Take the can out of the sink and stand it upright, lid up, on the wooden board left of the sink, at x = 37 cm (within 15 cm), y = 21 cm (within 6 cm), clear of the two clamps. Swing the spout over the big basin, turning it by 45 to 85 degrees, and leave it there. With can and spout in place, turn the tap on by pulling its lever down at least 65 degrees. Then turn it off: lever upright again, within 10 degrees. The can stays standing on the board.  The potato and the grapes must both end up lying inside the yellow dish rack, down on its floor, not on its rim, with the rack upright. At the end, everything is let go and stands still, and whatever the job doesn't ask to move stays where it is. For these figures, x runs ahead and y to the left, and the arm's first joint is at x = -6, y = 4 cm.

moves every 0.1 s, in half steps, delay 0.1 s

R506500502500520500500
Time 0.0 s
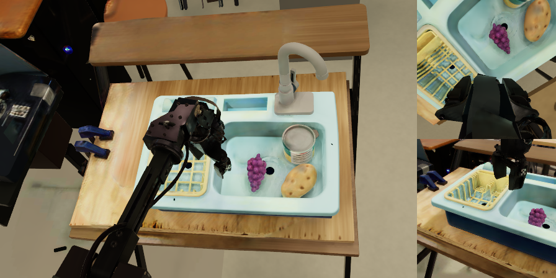C557 R472665338504600499429503570050

R513500505502536501500
R527502508502548501500
R541504511504558500500
R555512514502560501494
R562516517501560503494
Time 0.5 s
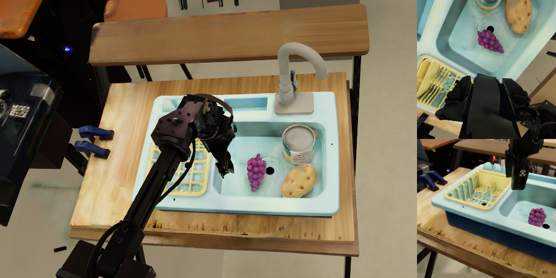C557 R478665340504600500466501594048

R570518519501560503493
R574522519499560502500
R578526520499560502495
R578528520501560503500
R577532518501562503494
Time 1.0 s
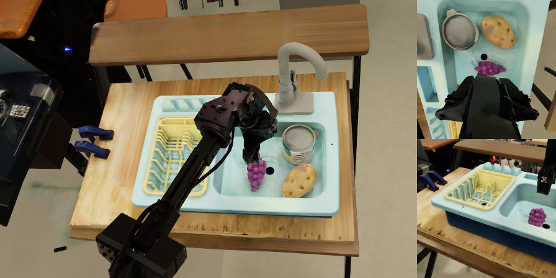C557 R495669346503600500521499598038

R575534517499562504500
R557536513499550504500
R543540510499542502500
R524524505499522502500
R510510502
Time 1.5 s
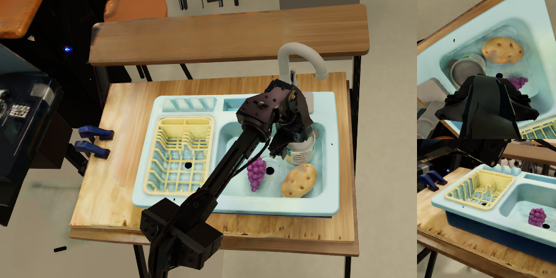C557 R507676349501600499559500580034

R504502500
R504498501
R504498501
hold
hold
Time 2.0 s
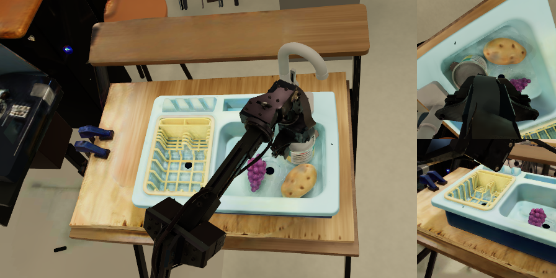C557 R507676349501600499560500580034

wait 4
R500514500
R501528498
R501532498
R502532501
R502518501
R502510501
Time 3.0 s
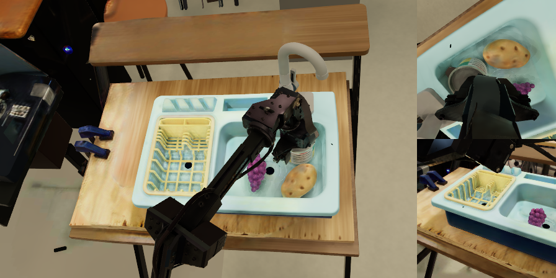C557 R507681349501600499560501580034

R502504501503500499466
R500506500501500498466
R500504500500500500481
R500504500500500500492
R498504499500500500492
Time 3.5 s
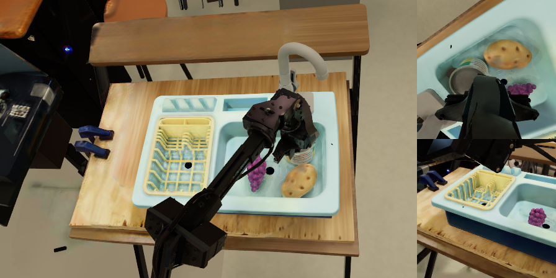C557 R508681349501600500560499580009

R500504500500500500492
hold
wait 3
R499474502500492500492
R497444501500486500492
R485410501500472500492
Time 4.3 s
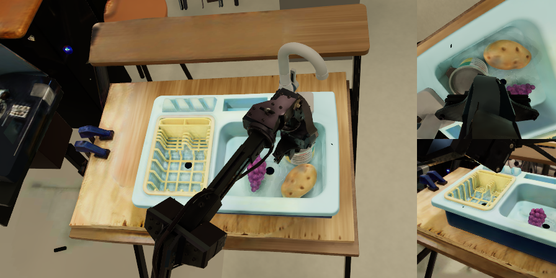C557 R507679348499600497556503583009

R471384504503460497492
R438400500506458496492
R410426496506458496492
R382452497503458497492
R375470498505462498492
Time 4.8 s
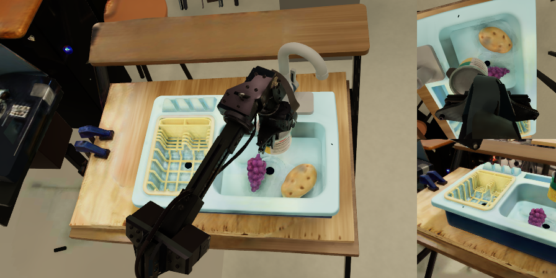C557 R490663346498600496524504597009

R376478495505464498492
R377478493508462496492
R377478493508462496492
R375478492506462496492
R377480493507462498492
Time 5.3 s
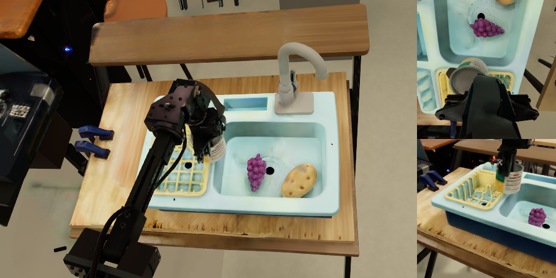C557 R464663344499600496497504600009

R375482492507462498492
R375486492505464498492
R375486492507464498492
R377494493506464500492
R378502491504464500492
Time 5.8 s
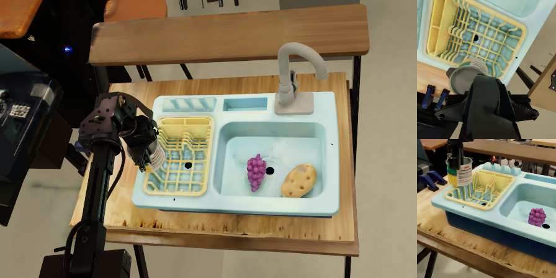C557 R435663342500600497468503595009

R397530492504468500492
R415558492504470500492
R450578492501478498492
R476586495501484498492
R492570499503490499492
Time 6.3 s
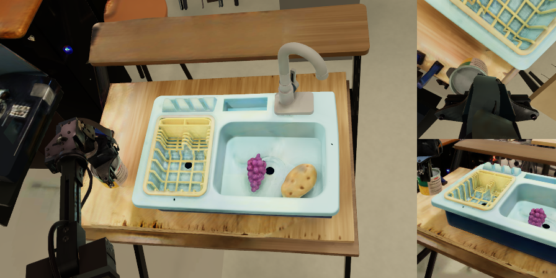C557 R418678340500600499449500586009

R498552499503494499492
R499522502
hold
R498492506
R498490506
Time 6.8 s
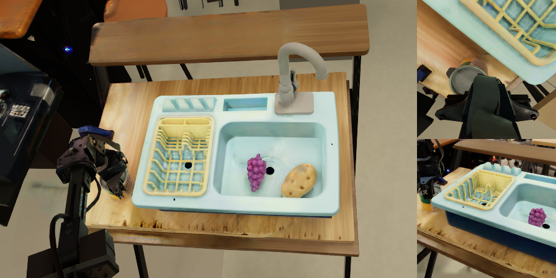C557 R418686340500600498448501585009

R498490506
R496494505
R497496503
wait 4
R495510502
R492520504
R493514502
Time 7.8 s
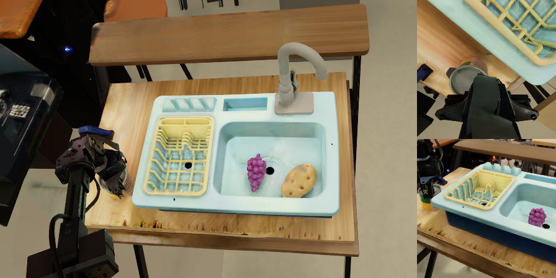C557 R417686340500600501447500584009

R498508499
R501504498498500499520
R501504498498500499520
R501504498498502499514
hold
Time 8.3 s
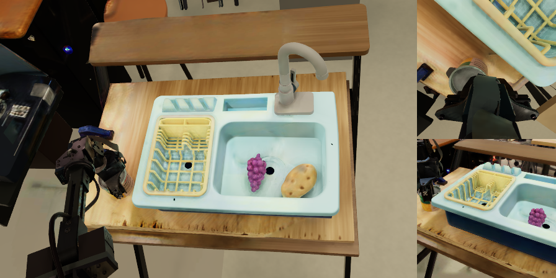C557 R417687340500600500446500584027

hold
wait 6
R503474499500492500500
R505446498500486500500
R529416502502472501500
R553400507504462501500
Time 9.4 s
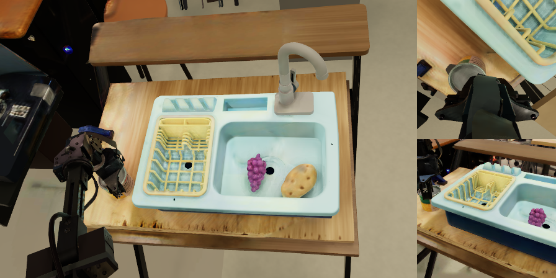C557 R419679339501600497432503573027

R584422510506466502506
R615454511504472501506
R627478509502476501507
R625488508501480503500
R626494506502480501506
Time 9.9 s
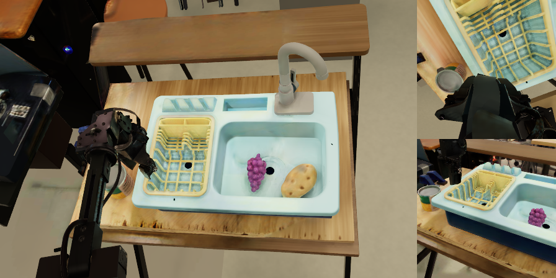C557 R442671342502600499413502549036

R628496505502480501500
R626496504501480503506
R626498504501480503500
R625502503499480502505
R625504503499480502500
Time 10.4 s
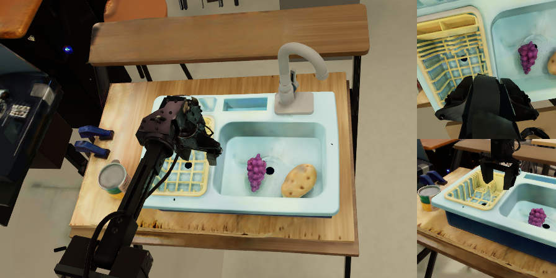C557 R471670344502600500403502524045

R611524501499480502505
R601544499499480502500
R562552500499486502500
R532552499502494501500
R511528498
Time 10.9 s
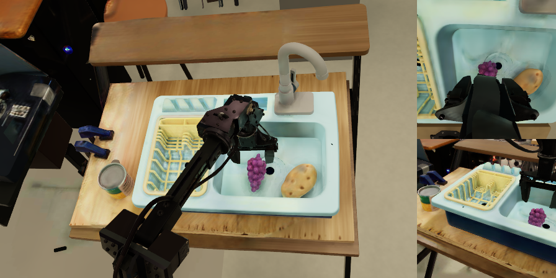C557 R490680345502600499400502508049

R503506497
R502496501
R502496501
R502494501
R502496501
R502496501
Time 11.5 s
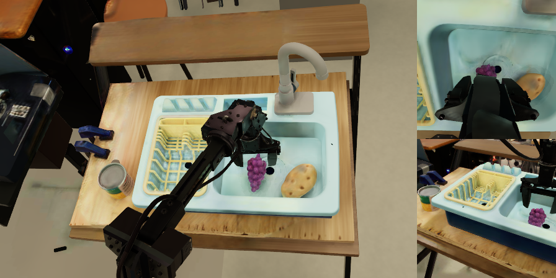C557 R490681345501600499400501507049

hold
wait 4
R499512497
R496526499
R497532497
R499532497
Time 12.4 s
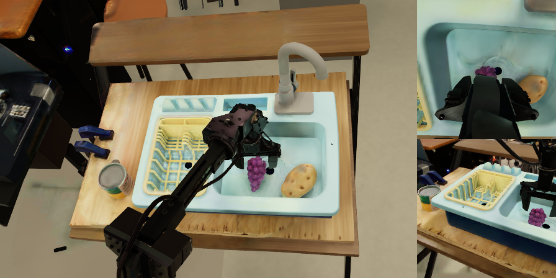C557 R490684345502600501400502507049

R501532498
R499532497
R498520499
R500508500
R498504499499500502460
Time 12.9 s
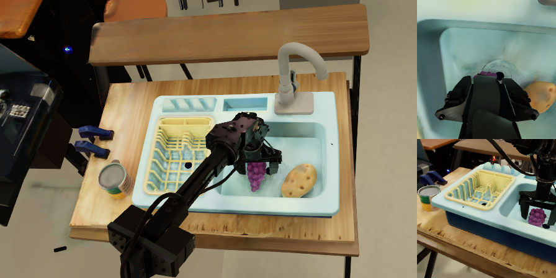C557 R490690345501600500400501507049

R498502499499500502460
R500502500500500500465
R500502500500500500469
R500502500500500500469
R501502498500500500469
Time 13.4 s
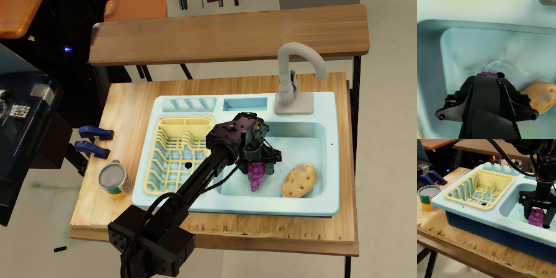C557 R490690345501600500400501508033

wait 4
R500472500501512498490
R500444500501522496490
R500412500502538494490
R498386506507548492490
R482406508509552488490
R462438510509556488490
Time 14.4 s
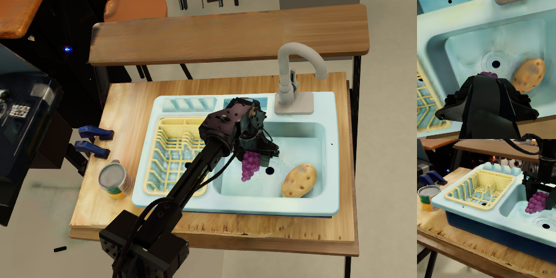C557 R490674345505600502410503544033

R446466512508558490490
R434482516507556492490
R432490515509556493490
R434490516514556490490
R434490516514556490490
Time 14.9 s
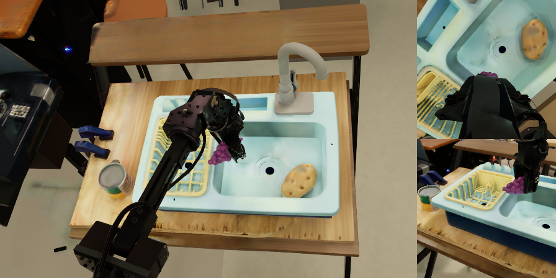C557 R477671348514599504451503587033

R432490515515554493490
R432492515518554492490
R435492514518554492490
R437508515517554494490
R441524515519552494490
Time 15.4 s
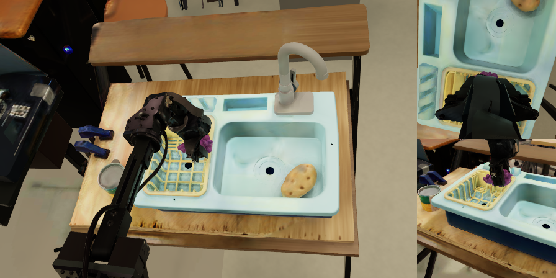C557 R462672352525597508511489599033

R463538508512534496490
R480546501508518496490
R494528500503508497490
R496508499
R497496503
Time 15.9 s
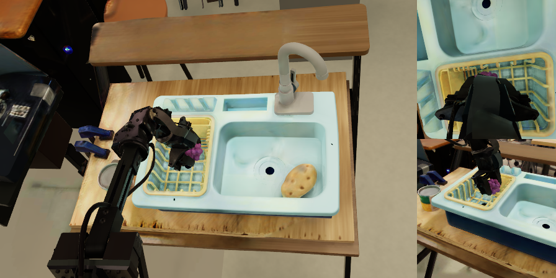C557 R459679352527596510524484596033

R497496503
R497496503
R497496503
R497496501
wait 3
R500514500
R499530502
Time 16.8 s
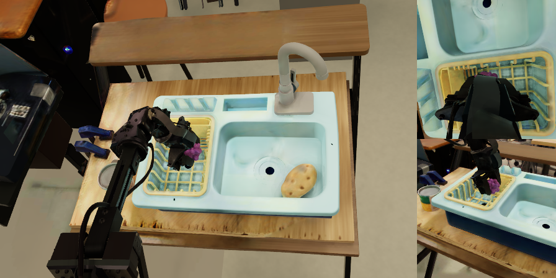C557 R459680353528595511524482595033

R499536502
R499538497
R501524498
R498510499
R501506498497500501514
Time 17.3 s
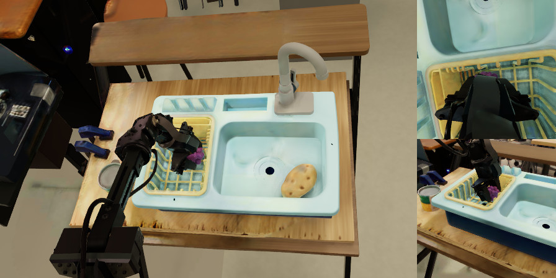C557 R459685353528595511524482596033

R500502500500500500510
R500504500500500500507
hold
hold
hold
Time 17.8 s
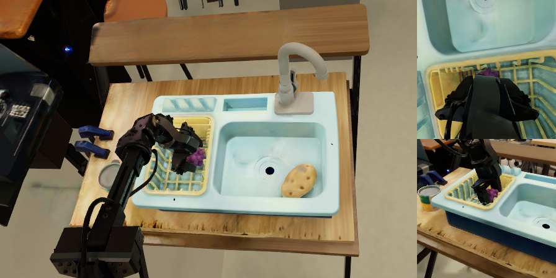C557 R459685353528595511524482596042

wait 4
R503474497494488498500
R508448496489478496500
R523430489479464494500
R536422488475454493500
R551436478475452493500
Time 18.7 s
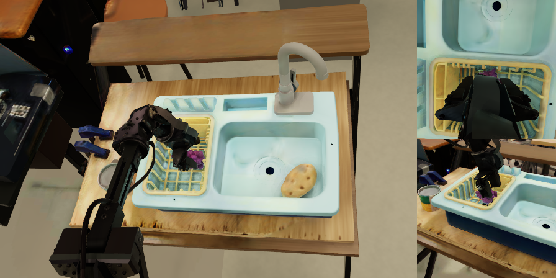C557 R460676351530595503494499600042

R564454472474452495500
R576474462472454496500
R584484458472456496500
R589492454469456497505
R590496452469456497505
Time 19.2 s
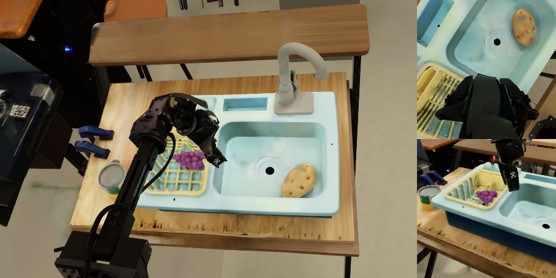C557 R477671345533594495447522582044

R591502450467456498505
R590506452468456501500
R588522454469458503500
R585534455469462503500
R564544466476474502500
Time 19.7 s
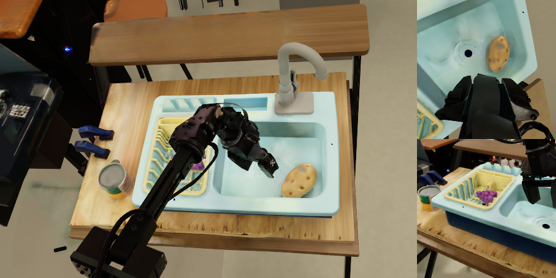C557 R497674334537591485419540542048

R541542475487486501500
R521522484493494502500
R510506491
R506498496
R505498498
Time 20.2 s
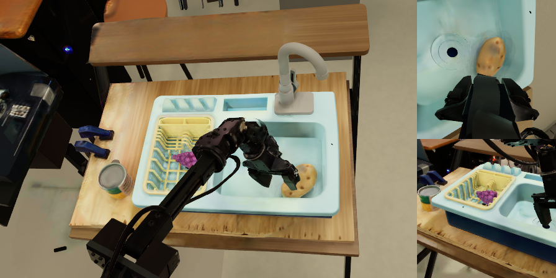C557 R501680332538591482416542535048

R505496498
R503496497
R503498497
R503498497
hold
hold
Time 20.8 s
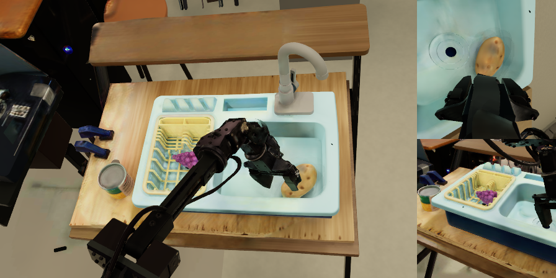C557 R502680331538591481416542535048

hold
R506514496
R511528493
R516538491
R515542488
R515538488
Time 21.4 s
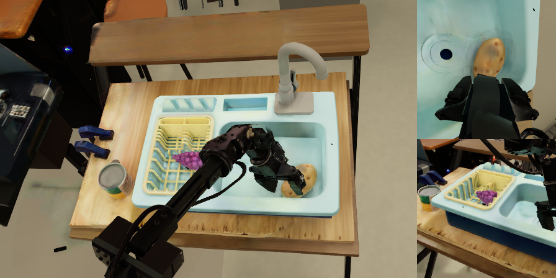C557 R505685330538591482416542534048

R512536492
R508524495
R503510497
R501504498500502500460
R501504496500502500460
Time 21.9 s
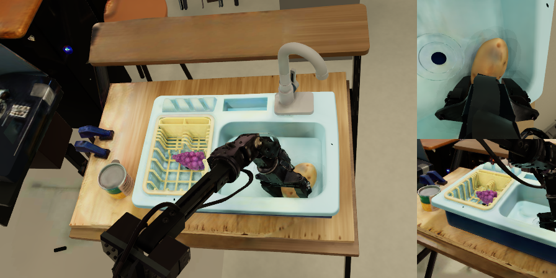C557 R507689329539590482416543533041

R498506499502502501460
R498506499500502500463
R499506497500500500464
R498504499500500500464
R498504499
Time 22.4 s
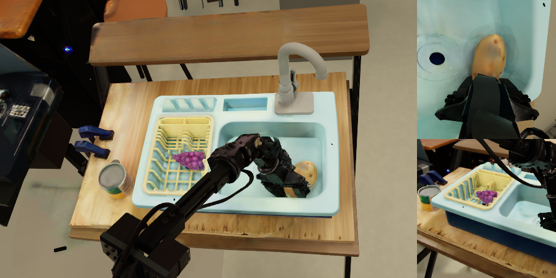C557 R507689329539590482416543534038

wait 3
R486478508501504503490
R475452514505510504490
R465418521509518505490
R455398524511524506490
R453384529515526506490
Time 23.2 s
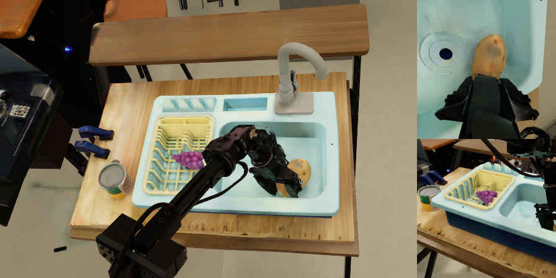C557 R501680330531592477419539545038

R451384529517526506490
R429406531518536509490
R412424529520546514490
R401452525517548517490
R396470521515552518490
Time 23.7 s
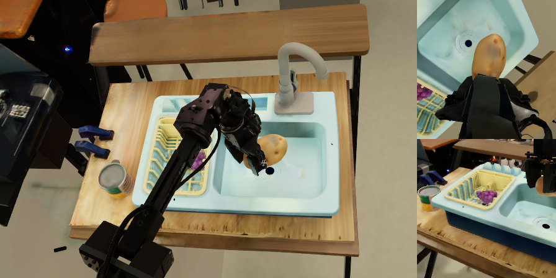C557 R485662336513597481443523578037

R394478516510552519490
R394478514508550520490
R394478516505550521490
R396478515501550522490
R399492514496550522490
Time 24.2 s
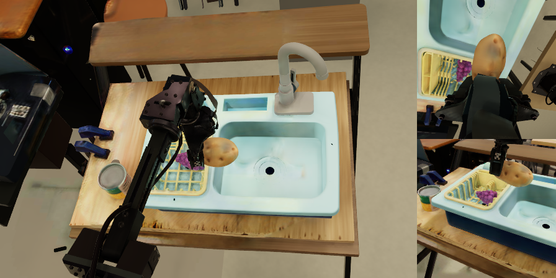C557 R460660341487598486490513599037

R401504514496550522490
R430540510496536518490
R459568506498522512490
R482562502497514508490
R494546500500506504490
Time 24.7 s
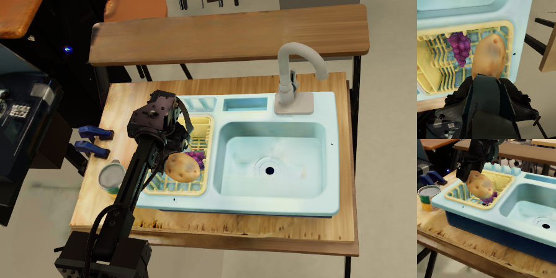C557 R446672343470595489520518596037

R497520501
hold
R496490505
R496490505
R496490505
R496492505
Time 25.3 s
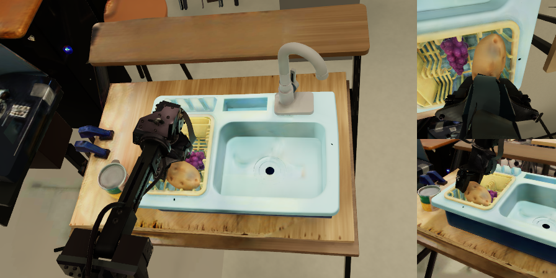C557 R446676343469594488521519596037

R499494502
hold
R495512502
R490526503
R491532501
R492534497
R494522498
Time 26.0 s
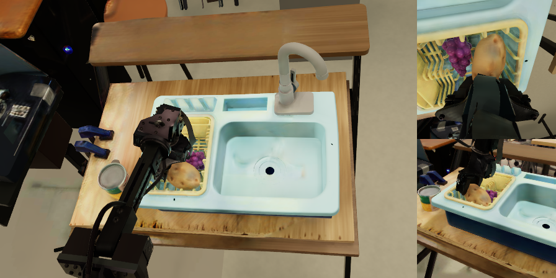C557 R445679344469595491522516596037

R497510497
R496504499500498500514
R496502499500500500509
R496502499498500499506
R499502497
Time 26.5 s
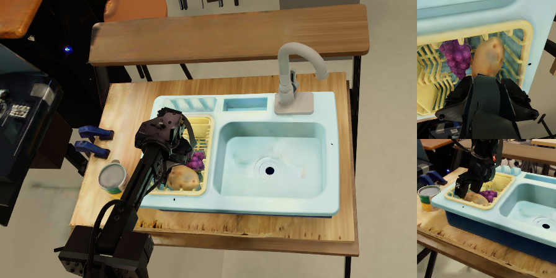C557 R445681344469595490522517596046

hold
hold
hold
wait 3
R506484500517486500500
R514468503535474498500
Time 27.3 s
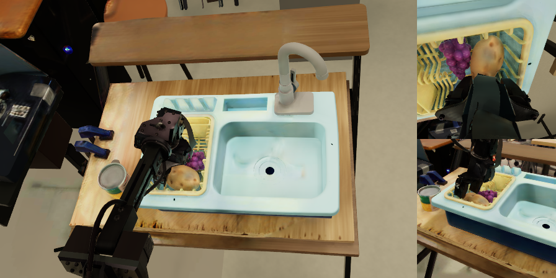C557 R445681344469595490516515597045

R528460504547468494500
R538450508555464490500
R553454507555466489500
R564456507556468487500
R578460503554470482500
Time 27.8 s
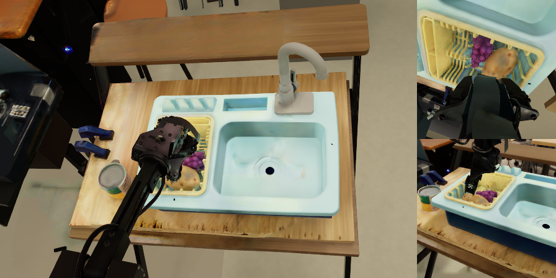C557 R452672345473594523478471593045

R588462505553470479500
R600464505551474476500
R609468504550476474500
R618468503550478469500
R622470505549478467500
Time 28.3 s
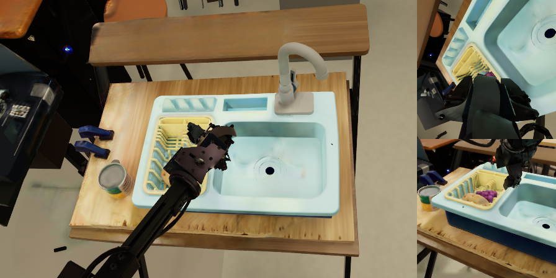C557 R473664348478579556440443557045

R623474503547480464500
R625474503547484464500
R625476502546486462500
R622474498545486459500
R621476496543488458504
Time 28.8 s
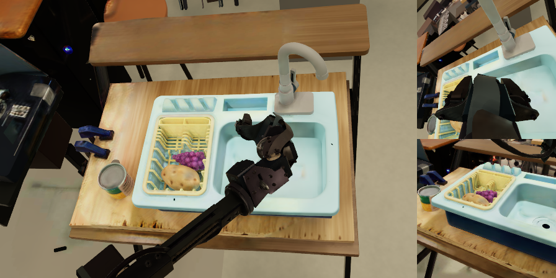C557 R499656351485553583412455514045

R616476498544488457500
R608476512542492456500
R597474525539494457500
R552474556529496468500
R511474581521498478500
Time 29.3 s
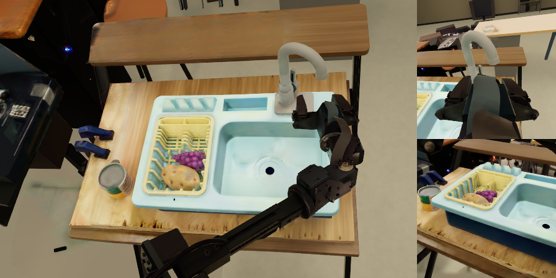C557 R523648357492525597401490495049

R494476574514500484500
R478482571510496489500
R485490539505498493500
R497498514
R504498501
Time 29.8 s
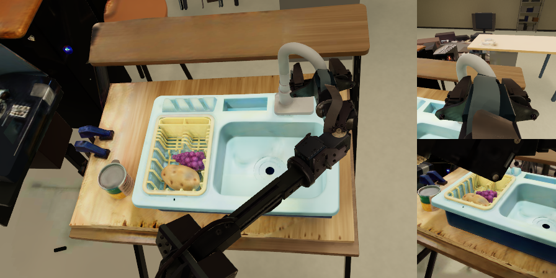C557 R520644369493518598400499493049

R507496498
R505496498
R505496498
R504496500
R503498499
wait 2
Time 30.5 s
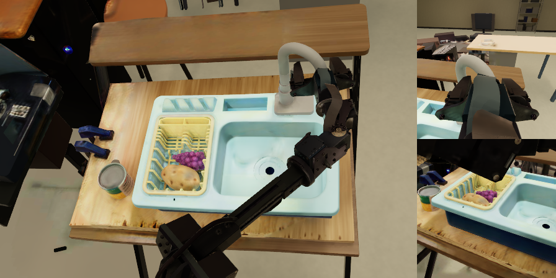C557 R520644369493518598400500493049

hold
R489496496
R476490489500498500500
R465492474501490503500
R459484461502482501500
R451486460502480501500
R444486467503478499500
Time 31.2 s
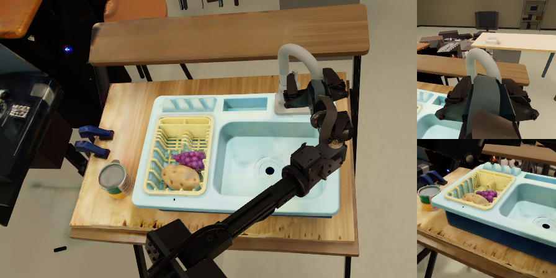C557 R515645363488519597401499488049

R438486473502476501500
R433486479504476501500
R436486489504480501500
R437490498502484501500
R452490502502488501500
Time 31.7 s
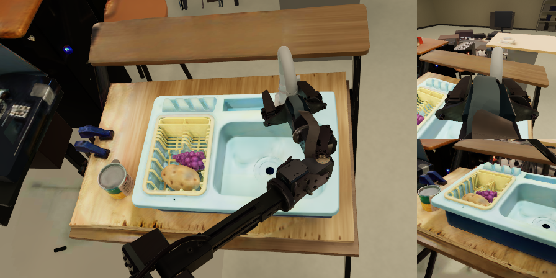C557 R504644358475519595403499475049

R469490503502492501500
R482492504502494501500
R484494503502494501500
R484492503502494501500
R484492503502494501500
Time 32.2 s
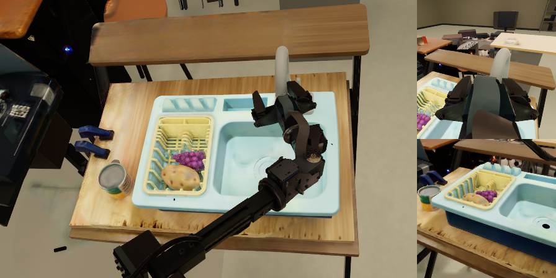C557 R502644358474519595404499474049

R487494501
R491496501
R496496500
hold
hold
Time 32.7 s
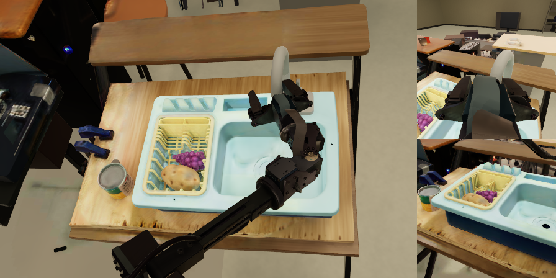C557 R500643358472519594404499471049

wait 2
R520524497500506500500
R538548495500512500500
R555570501494506493500
R567582508488500487500
R568578529483482477500
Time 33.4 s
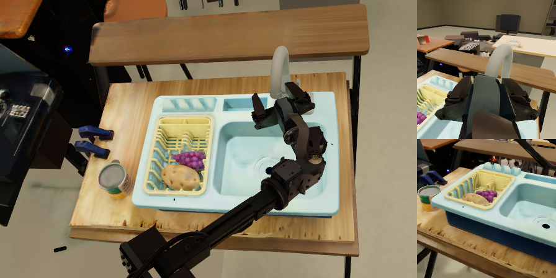C557 R504650361471519594405504470049

R566570541481466472500
R542562554485474482500
R517566558490488492500
R501554549492496497500
R487542546
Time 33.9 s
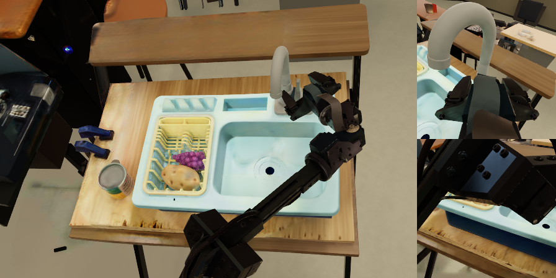C557 R511660373457532585415517451049

R495530526
R507522509
R515516499496506499500
R518514498498506499500
R520512497498506499500
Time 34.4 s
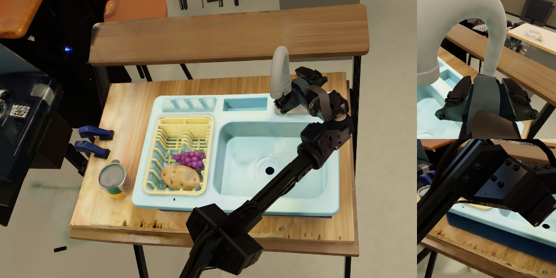C557 R508662376455532583416516448049

R520512497498508499500
R513510499
R505506498
R505502498
hold
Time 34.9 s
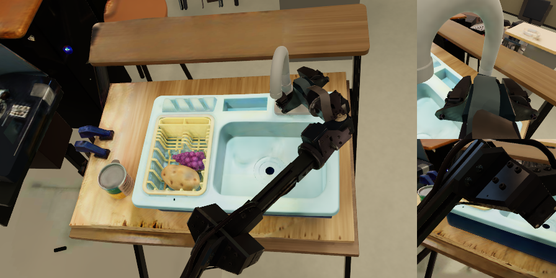C557 R509662376457533584415516450049

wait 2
R497500486502498494500
R495500475505494487500
R498494471514490473500
R507488470521486461500
R507498475523482455486
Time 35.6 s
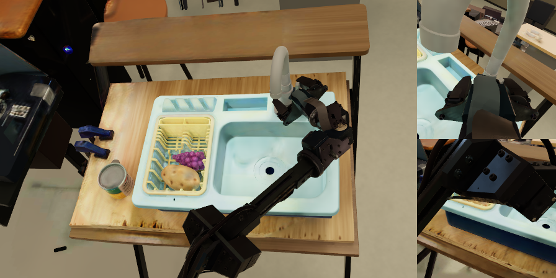C557 R509666372457536583423535446049

R508504479526480452486
R504510482526478452481
R501510485526478454488
R500514487525480456494
R496520488522480459500
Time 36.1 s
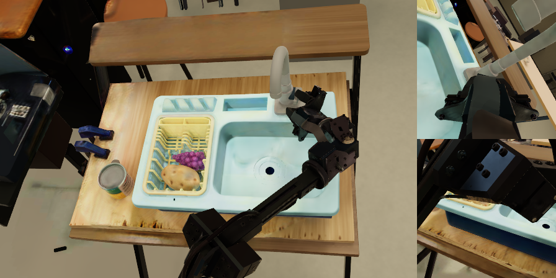C557 R511669368458535584460576449025

R496522492517482466500
R498522495515486471500
R496512499509492486500
R496502499
R496500500
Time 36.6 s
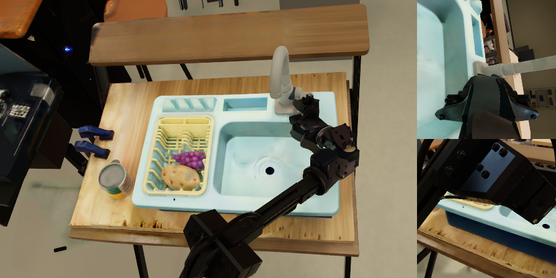C557 R511672366458535584483587455025

R496498500
R496500500
R496498500
hold
R506492502
R515482501
R508474501
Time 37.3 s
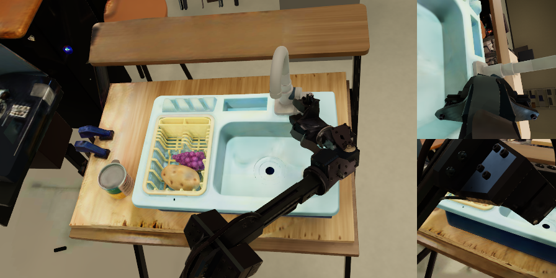C557 R512671367457534584482588455025

R503464497
R503460503
R502462511
R502466522
R500474528
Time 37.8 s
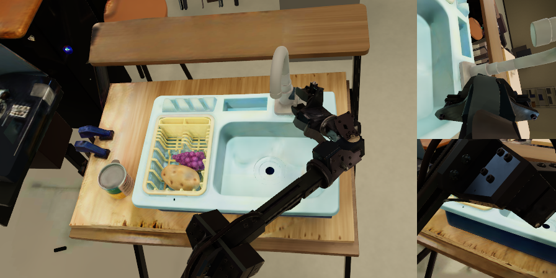C557 R514663369459533585481588456025

R498484527
R499494525
R497500520
R494504515
R492504510
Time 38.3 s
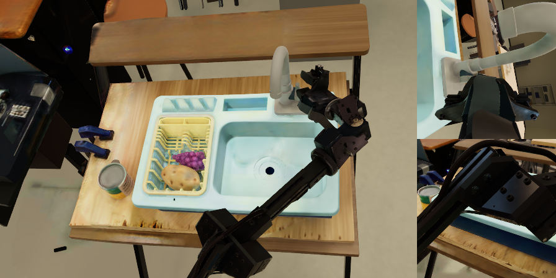C557 R516659373460533586481588457025

R492504505
R490504503
R492502504
R490502505
R490502503
R493500502
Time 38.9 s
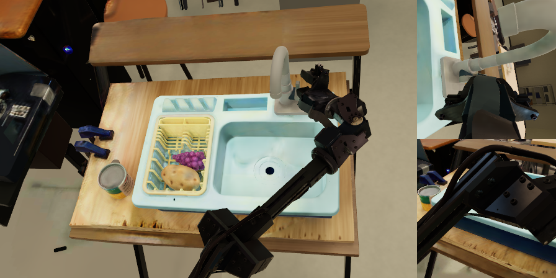C557 R516660373460533585481588457025

R495500502
hold
hold
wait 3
R512496485500500500504
R526492469
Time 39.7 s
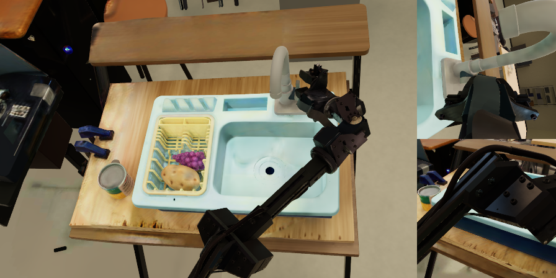C557 R515660373458534584481588455026

R544490450500502500516
R555490437500504500515
R561490439500508500515
R553490449503508499509
R532494471
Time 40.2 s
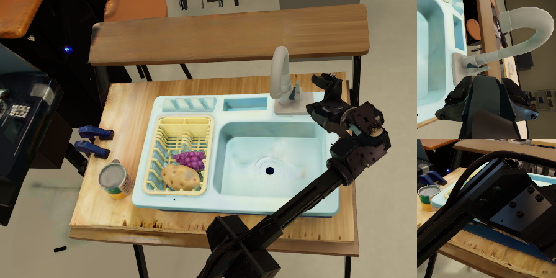C557 R522658363457534583482587455049

R518498485
R512500492
R511498493
R511500493
R509500493
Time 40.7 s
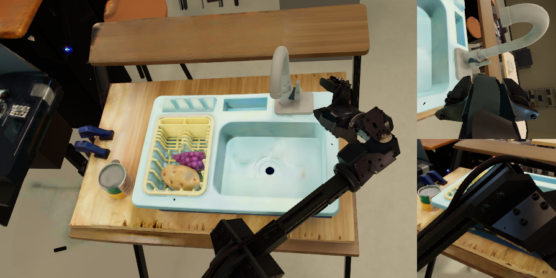C557 R523658363457535583482587455049

R506498496
R506498496
R504500495
R503500497
R503496499
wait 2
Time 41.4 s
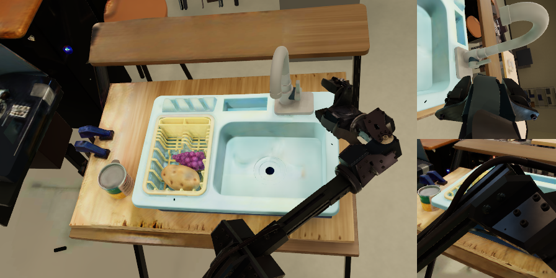C557 R524658362458534584482587455049

hold
hold
hold
hold
hold
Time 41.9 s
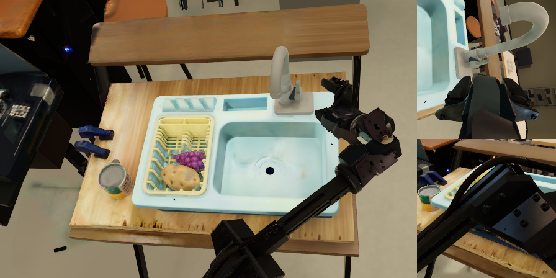C557 R524658362458534584482588455049

hold
hold
hold
hold
hold
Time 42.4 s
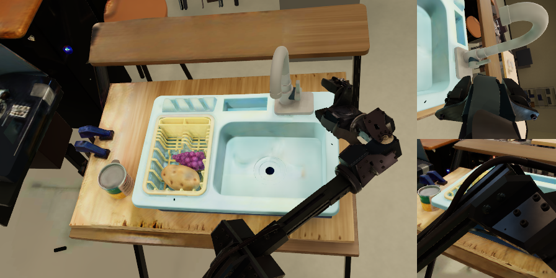C557 R524658362458534584482588455049

done
